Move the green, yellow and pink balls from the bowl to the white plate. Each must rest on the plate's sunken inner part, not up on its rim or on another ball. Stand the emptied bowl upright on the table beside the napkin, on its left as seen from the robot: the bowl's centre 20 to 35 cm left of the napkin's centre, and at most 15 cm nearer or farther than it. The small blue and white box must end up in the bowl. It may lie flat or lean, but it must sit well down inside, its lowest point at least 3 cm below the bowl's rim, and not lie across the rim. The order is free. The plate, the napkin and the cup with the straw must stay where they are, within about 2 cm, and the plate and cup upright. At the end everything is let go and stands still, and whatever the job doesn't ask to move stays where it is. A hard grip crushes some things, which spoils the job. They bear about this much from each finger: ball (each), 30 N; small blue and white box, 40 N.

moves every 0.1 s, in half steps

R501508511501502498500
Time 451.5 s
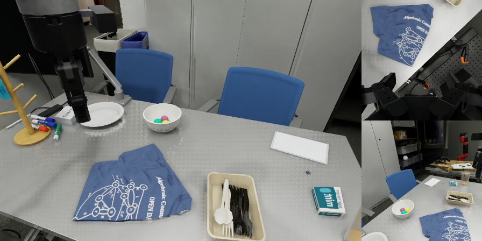C535 R451553335499600501545501411085

R503516521503504497500
R507536552504510491500
R511554577507516487500
R516582614509522482500
R518602643512528478500
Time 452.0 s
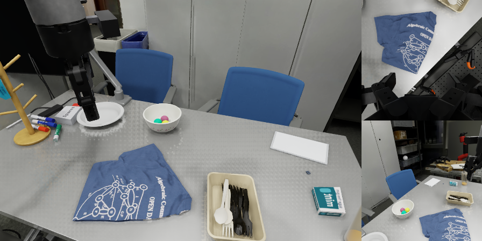C535 R453558344505600504539502408085

R520620667515532475500
R523632682515536473500
R523638690516538471500
R521642694516538469500
R521644694516540469500
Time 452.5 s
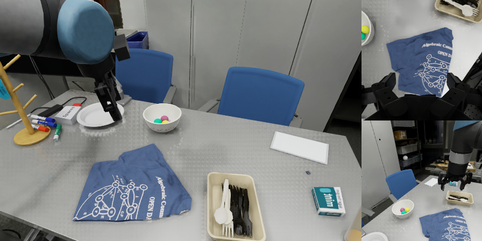C535 R457574368518598509524505403085

R523642696519540468500
R523642696519540468500
R525640697519538468500
R524640699519538468500
R524640699519538468500
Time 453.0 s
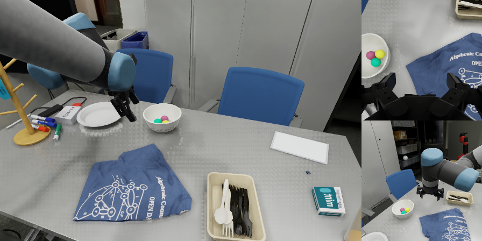C535 R462596401539591513504512401085

R525640697519538468500
R524638692519538468500
R523626673516536471500
R519616656515532475500
R514592621511524480500
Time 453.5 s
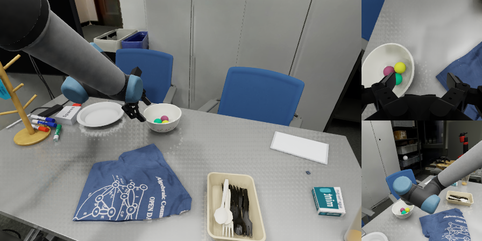C535 R466615429555583512488522403085

R511572592508518484500
R507548560505512489500
R503532534503508495500
R502520517
R500512506
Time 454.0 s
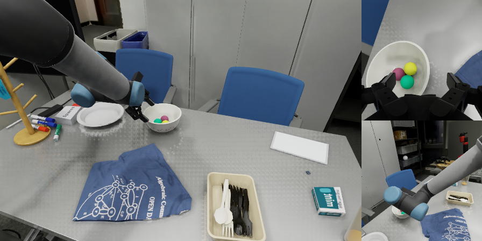C535 R467622438560579511483526405085

R499510502
R498508499
R499506498
R499504498
hold
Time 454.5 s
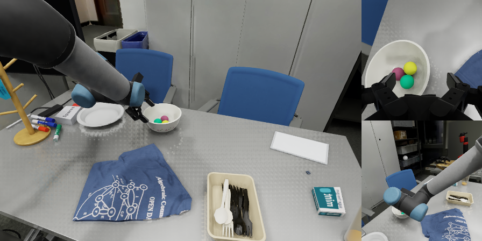C535 R467623439560579511482526405085

hold
hold
hold
R502506499498500499464
R505512497498500499464
R510530494500500500464
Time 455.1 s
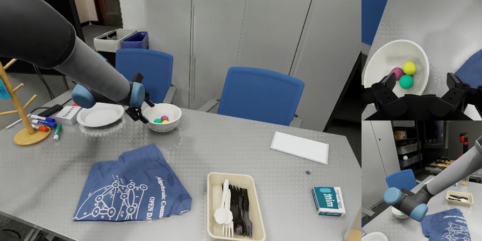C535 R467623438560579510482526405080

R517544492
R525556492500500500474
R529566491500500500489
R531566494
R532564496
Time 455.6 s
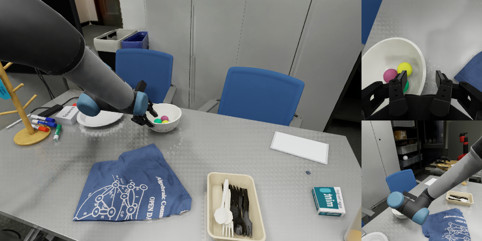C535 R470631437560579510482526405049

R529556499
R527550501
R522538502500498500460
R518528503500498500460
R512516503500500500460
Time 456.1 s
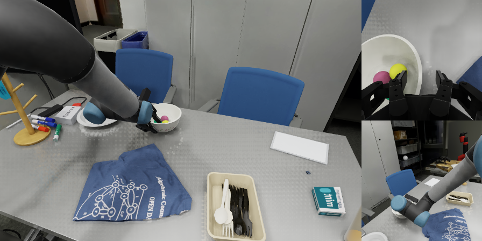C535 R473638437560579510483525405044

R507508504
R505502503502500501461
R503500503502500501476
R504500501502500501490
R504500501500500500490
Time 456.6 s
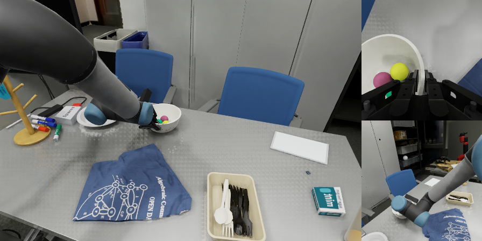C535 R474639438560579510483526405011

R502500501500500500490
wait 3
R498492499
R496484501
R491462502
R489438503502498499490
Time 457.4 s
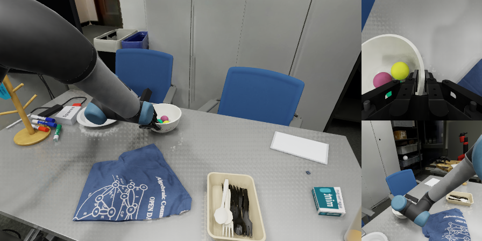C535 R474638437560579510483525405011

R476416506504496501490
R464402509503496503490
R434408514504494509490
R410420520504494518490
R376442525504492526490
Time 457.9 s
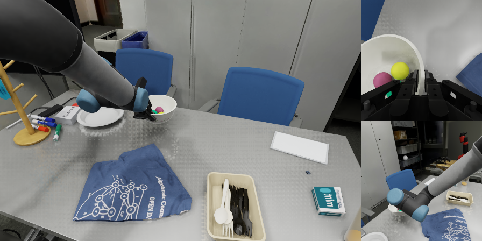C535 R467626439557581513484526405011

R351458531505492535490
R334470535506490541490
R322476538505490545490
R318480539507490545490
R316482541506490547490
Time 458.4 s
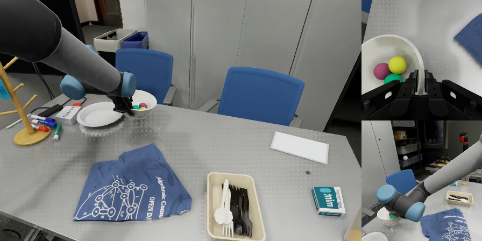C535 R446624443541590516484524404010

R314482540506490547490
R314482540506490547490
R314482540506488547490
R313482542506488547490
R314484540506488547490
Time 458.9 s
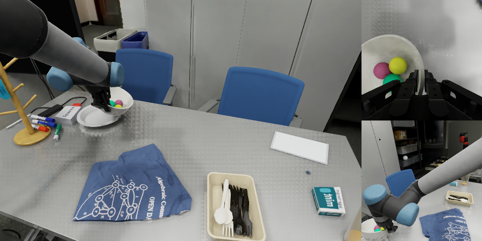C535 R416622450514597521483523404010

R312486540504490547490
R325490537505490545490
R336490533503490542490
R367492527503492534490
R395494520502494525490
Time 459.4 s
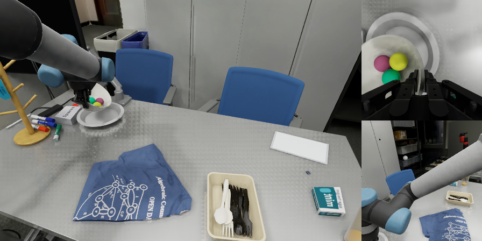C535 R392621455491597523483521404010

R428494514502496517490
R456496509501498511490
R474496504
R485496502
R491496502
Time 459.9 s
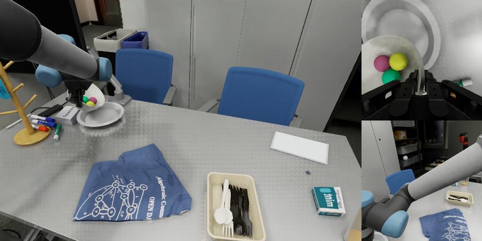C535 R386621457485596523483520404010

R494496500
R496496501
R496498501
hold
hold
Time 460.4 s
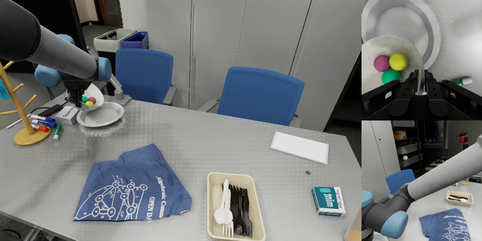C535 R385621457485596523483521404010

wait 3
R502502501499500502490
R502506501498500506490
R502518501498500514490
R500530500498500522490
R500542500498500532490
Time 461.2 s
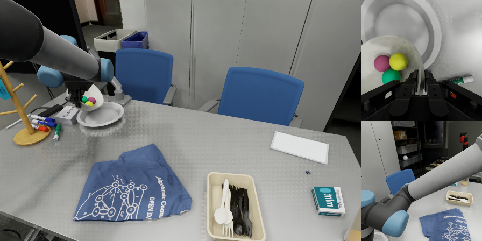C535 R384622457480595523482520404010

R501550498498500541490
R501552496497500545490
R503548497498500547490
R505540495498498547490
R507532496498498545490
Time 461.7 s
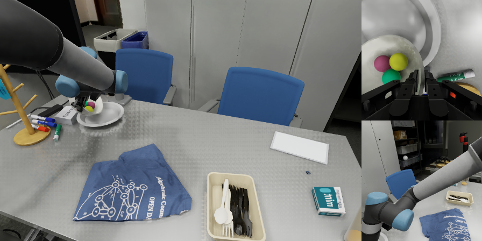C535 R384628458459588523478515403010

R507524496497500543490
R507518496498500539490
R505512495497500536490
R506510493498500532490
R504506493498500531490
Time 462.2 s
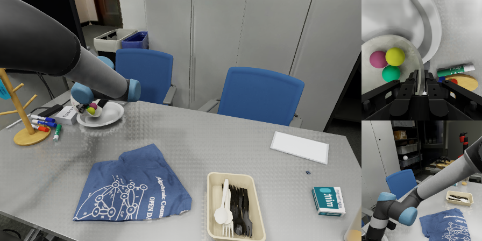C535 R385630458442579522476510403010

R504504493497500526490
R504504493498500524490
R504504493498500524490
R504504493498500522490
R504504493498500522490
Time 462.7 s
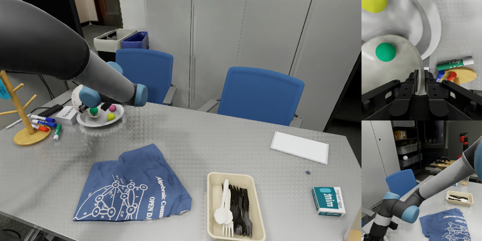C535 R385629458433571522475507403010

R506502493497500520490
R506502493497500520490
R506502493497500520490
R507502496497500520490
R507502496499500520490
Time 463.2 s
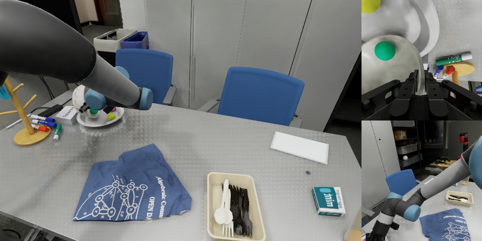C535 R386629457427564522475504403010

R509500498499500520490
R511500499499500520490
R511500499498500522490
R513500499498500522490
R513500499498500522490
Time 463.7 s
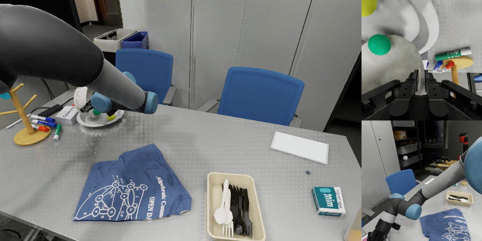C535 R387628457419555522475501403010

R513500499499500518490
R511500499498500514490
R509502498499500510490
R505502497
R502504499
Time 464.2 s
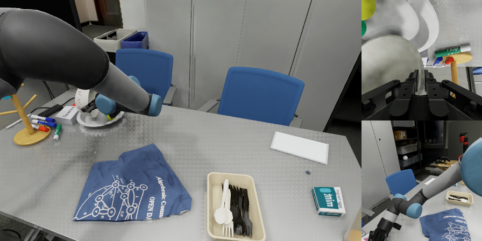C535 R388628457416550521475499403010

R502504499
R502504499
R502504499
hold
hold
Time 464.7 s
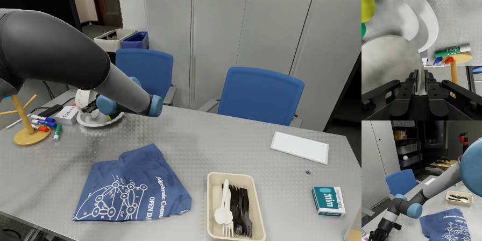C535 R389628457415549521475499403010

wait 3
R500490500501500498490
R500482500499500496490
R500460500501500490490
R500436500500500485490
R502414499499500479490
R507398496499500473490
R532402490499502463490
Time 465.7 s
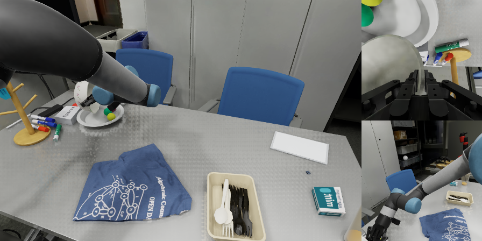C535 R390619457420556521475500403010

R555412486498502452490
R597436478498504437490
R632458471497504425490
R662476466498506415490
R684488461497506408490
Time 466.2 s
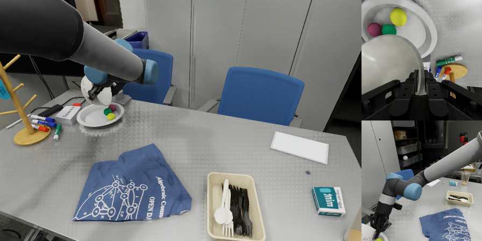C535 R405611454443579522474508404010

R699494459498506406490
R705496459498506404490
R710498458497508408490
R712500458499508411490
R714502457498508423490
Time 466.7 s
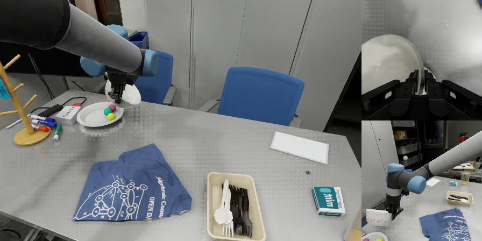C535 R432612449482596521477517404010

R716506457497508431490
R716510455496508443490
R716514455496508453490
R716516455496508460490
R715522453495510464490
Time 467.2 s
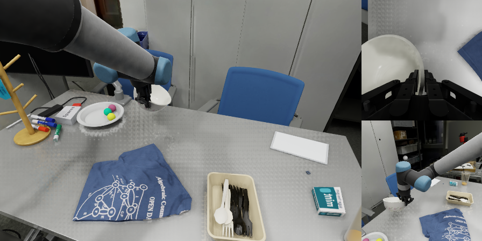C535 R467614443516597520480523405010

R715526453495510464490
R715528453495510465490
R715530453495510465490
R715530453495508465490
R715528453495508465490
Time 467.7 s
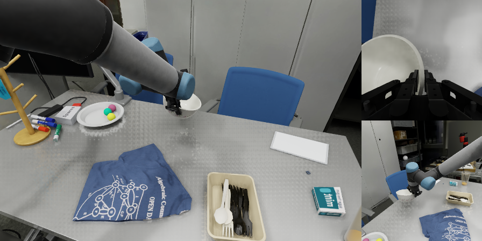C535 R499619436533593516479524405010

R716526455495508465490
R716526455495510465490
R716526455497510466490
R716526455497510466490
R714526457497510466490
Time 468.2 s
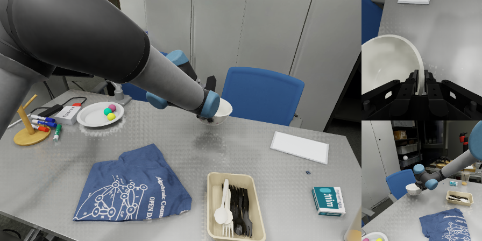C535 R528623430548587512479525405010

R697532459496508470490
R681538463496506474490
R649548469497506481490
R623556474498504485490
R592558481498502491490
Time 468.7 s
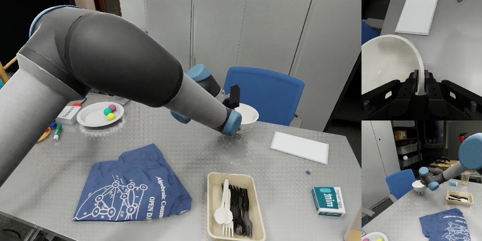C535 R555629425559580509479526406010

R568558485500502494490
R546550491
R529542493
R517530498
R509520498
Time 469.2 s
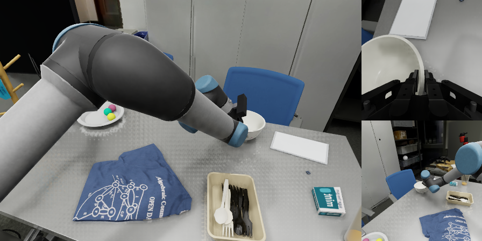C535 R564637423561579508479526406010

R506510500
R504504501
hold
hold
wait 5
R499502498500500500532
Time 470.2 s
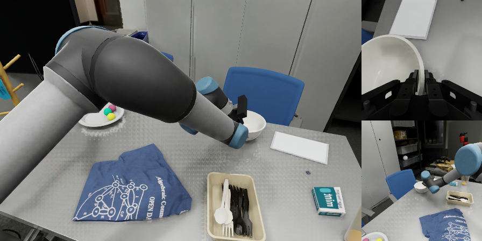C535 R564638423562578508479526406010

R499502498500500500532
R496494499500500500532
R494488498500500500532
R488468497500500500526
R482448497500500500511
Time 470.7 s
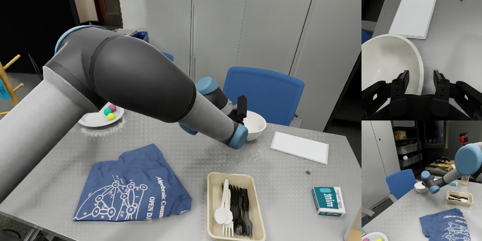C535 R564638423562578508479526406042

R485424488
R489406479
R514400456498492501500
R538400434495484505500
R569418402487464511540
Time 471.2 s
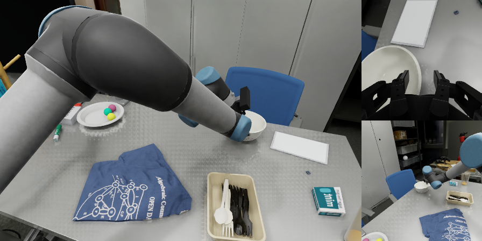C535 R565626417561579508481524405042

R594434380479444517540
R612456358471420525540
R624474342463400532540
R632486334457386536533
R636492329457378538518
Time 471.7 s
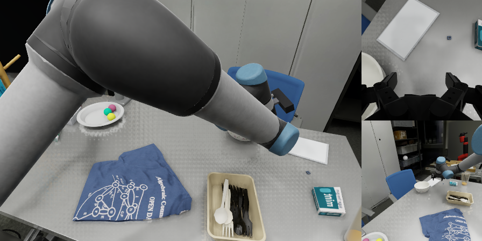C535 R581623396543589515520507402082

R638494327456376540500
R639494326456374540500
R633502332459382537500
R627514339462390535500
R614530356468408529500
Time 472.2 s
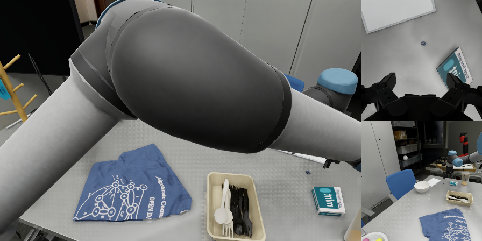C535 R602624371514598511574497433085

R602546370473422526500
R589554389478438519500
R577558402481450516500
R561548425487462511500
R546538442490472508500
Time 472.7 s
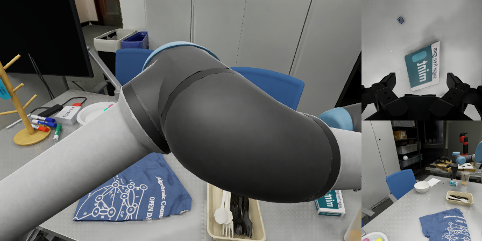C535 R615633354502600502592499460085

R530524464495482505500
R518512480497490503500
R511504490
R507498496
R504496499
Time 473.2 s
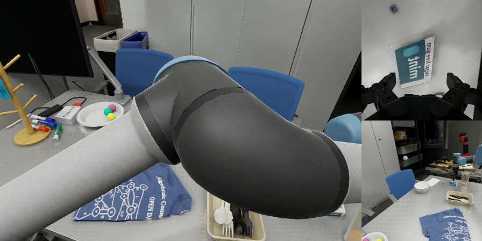C535 R618635351500600500594500465085

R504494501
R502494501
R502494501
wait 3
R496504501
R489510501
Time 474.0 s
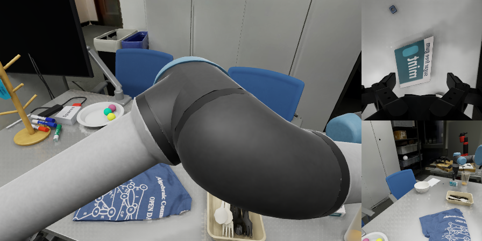C535 R618635350500600500594500465085

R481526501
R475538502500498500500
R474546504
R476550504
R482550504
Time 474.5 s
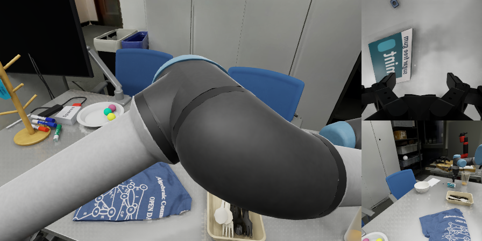C535 R615641350500600500594500466085

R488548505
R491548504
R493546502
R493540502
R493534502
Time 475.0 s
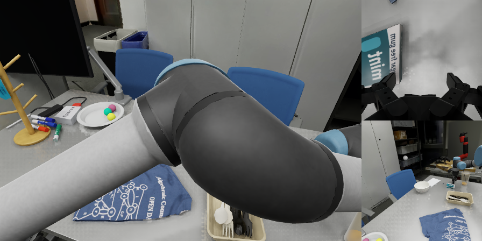C535 R615646350500600500594500466085

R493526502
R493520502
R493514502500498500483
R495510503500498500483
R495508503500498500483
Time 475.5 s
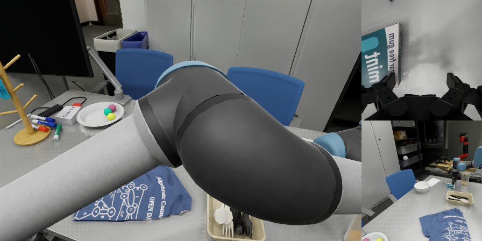C535 R614648351500600500594500466080

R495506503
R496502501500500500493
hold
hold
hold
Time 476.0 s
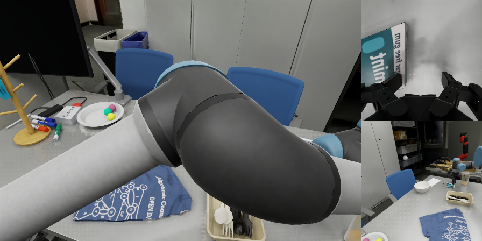C535 R614649351500600500594500467068

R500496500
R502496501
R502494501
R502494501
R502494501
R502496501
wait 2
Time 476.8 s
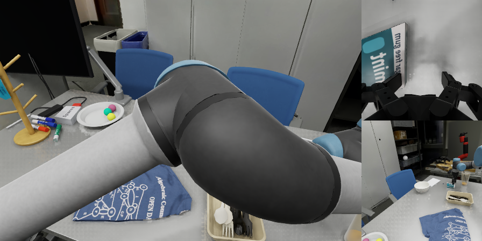C535 R614649351500600500594500467068

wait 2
R502494501
R502490501
R500476500
R498464501
R488448507500500500517
R478438513500500500517
R458438524499498502517
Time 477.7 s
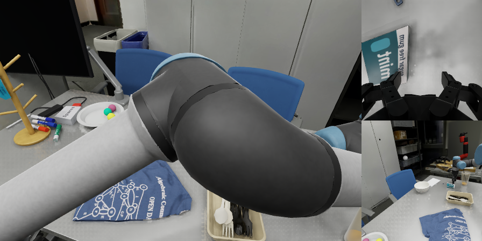C535 R613644351500600500594500467068

R441442534499498502517
R432454540499498502507
R425466542
R435478537
R447486529500498500500
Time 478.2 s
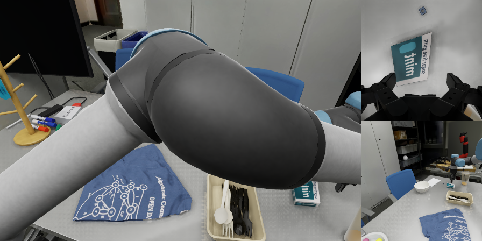C535 R604636357500600500595500467085

R464492519
R476496512
R488500507
R493500502
R496502501
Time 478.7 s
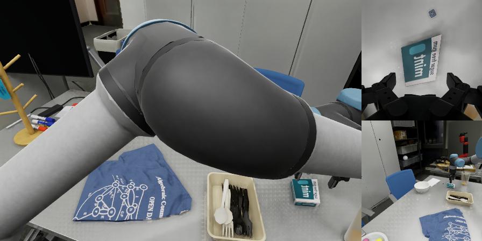C535 R600635359500600500595500468085

hold
hold
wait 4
R500506500
R500512500
R500526500
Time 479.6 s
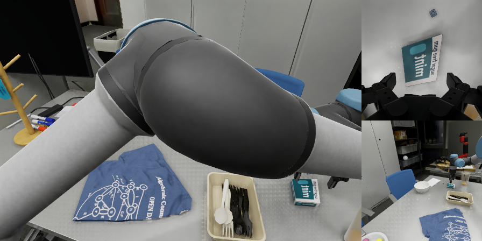C535 R600636359500600500595500468085

R498540499
R498554499500502500500
R496564501
R496564499
R496562499
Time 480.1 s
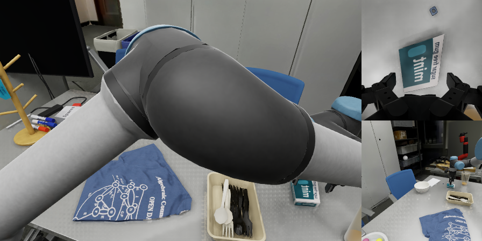C535 R600641359501600500595499467085

R496556499
R496550499
R496542499
R496534499
R496526499
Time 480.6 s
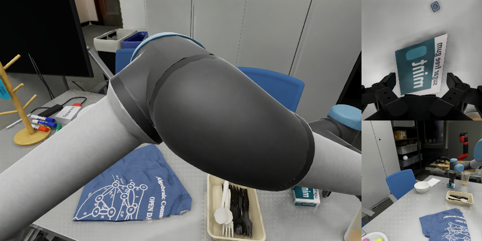C535 R600647359501600500594499467085

R496522499
R496516499499500502484
R496512499499500502484
R498506499499500502484
hold
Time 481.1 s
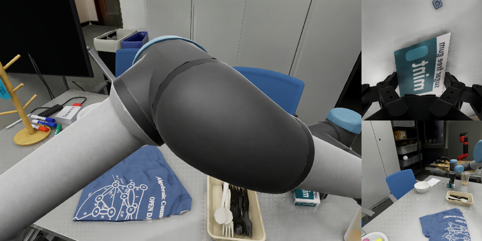C535 R599649359500600500594500467075

R500500500499500502493
hold
R502496501
R502494501
R502494501
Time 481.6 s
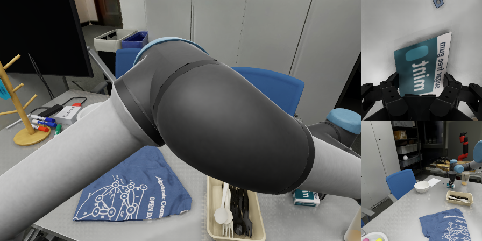C535 R599649359499600500594501467069

R502496501
R502496501
R502496501
hold
R499488504
R498480506
R493456519
R488434530
R480406553
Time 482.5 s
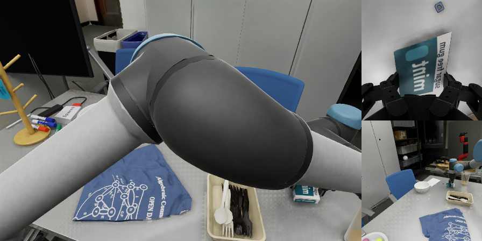C535 R598646361499600500594501467069

R471384571
R462372596
R454366612
R444380634505500497500
R437396653507500496500
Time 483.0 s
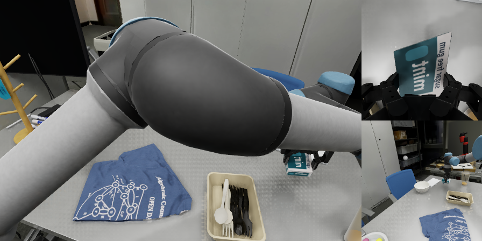C535 R593629375499600500594501467069

R428426671512500495500
R422452688516500496500
R417472699518500494500
R413488707520500495500
R410500710522500495500
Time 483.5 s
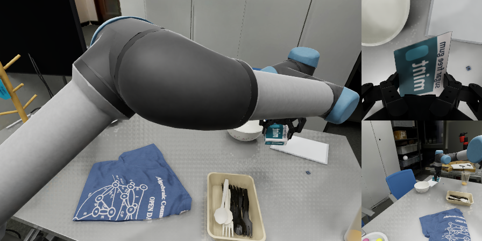C535 R581621403502600508595501467069

R409506712522500495500
R415508699520500495500
R420508688519500497500
R436508651515500498500
R448506619513500497500
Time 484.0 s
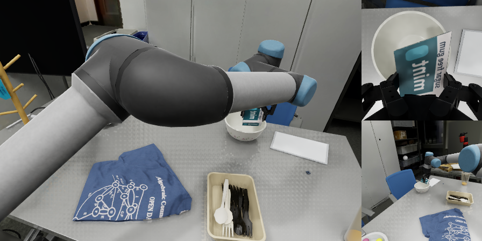C535 R569621432504598518595502467069

R467506578509500498500
R480506546
R489506526
R495506513
R496504507
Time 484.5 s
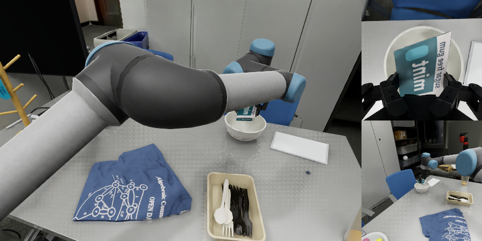C535 R566622439505598521595503468069

R499504504
R499504502
hold
hold
hold
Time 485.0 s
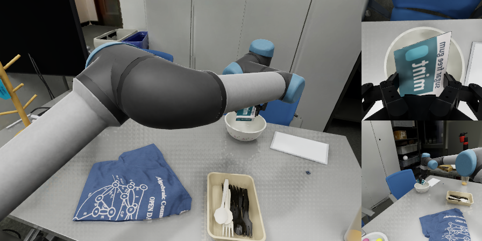C535 R566622439505598521595502468069

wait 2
R501506498
R501510498
R501526498
R501542498
R501560496
R501572496501500498500
R501576496
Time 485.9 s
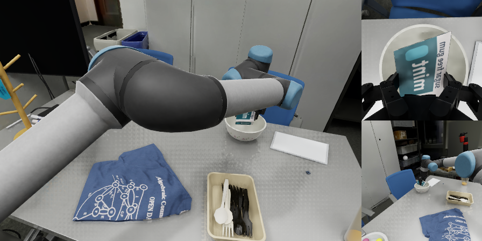C535 R566628440505598522595502468069

R501576496
R501568496
R499558496
R500544494
R500534494
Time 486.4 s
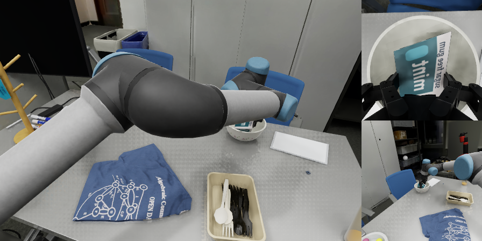C535 R567637440506597522595502468069

R500524494
R499516496
R499512496
R499508496
R499506496
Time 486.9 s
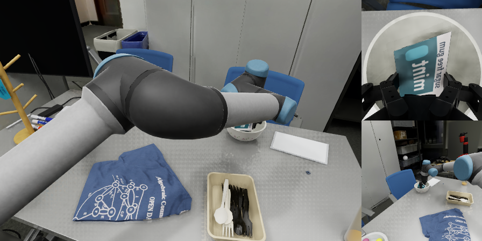C535 R566639440506597522595502468069

R499506496
R499506496
R501504496
hold
hold
R501500498500500500514
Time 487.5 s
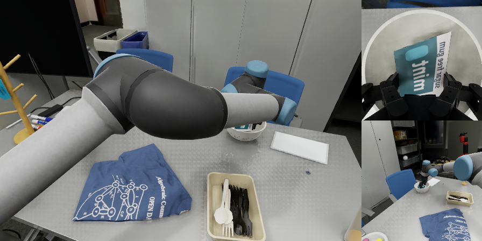C535 R566639439506597522595502468069

R500498500500500500514
R501494498500500500514
R501490498500500500514
R501476496500500500505
R499462496
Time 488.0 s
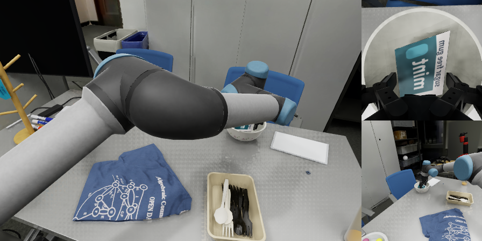C535 R566639439506598521595502468083

R498432493
R498406491
R499376489
R497352489
R497348489
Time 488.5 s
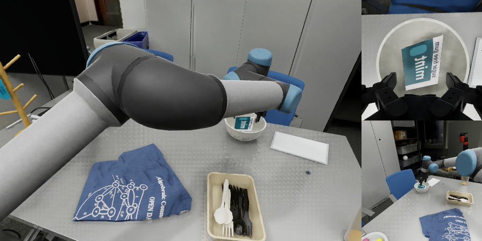C535 R566629437505598521595502468083

R497348489
R498372493
R499392496
R501422498
R502446501
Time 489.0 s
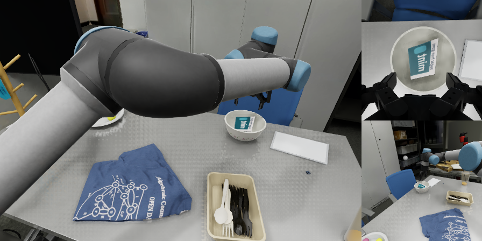C535 R565612436505598521595502468083

R502462501
R501472502
R501476502
R501478502
R501482502
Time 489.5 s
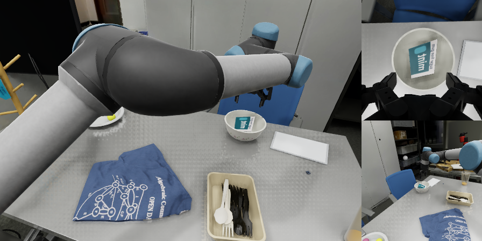C535 R565609436505598521595502468083

R501486502
R501492502
hold
hold
hold
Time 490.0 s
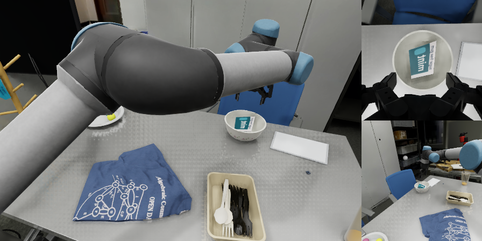C535 R566607436506597522595501468083

R500504500
R498506499
R498506499
R498506499
R500506500
R500506500
R500506500
R498506499
R500504500
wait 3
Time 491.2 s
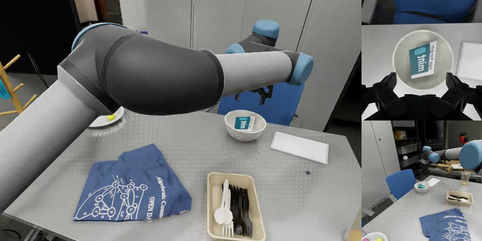C535 R566607436506598521595502468083

hold
hold
hold
hold
hold
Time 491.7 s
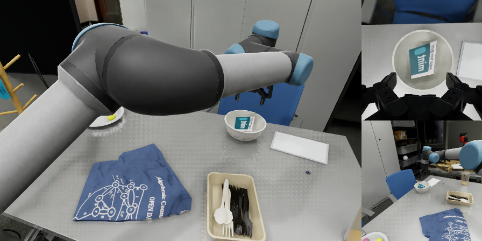C535 R566607436506598521595502468083

done
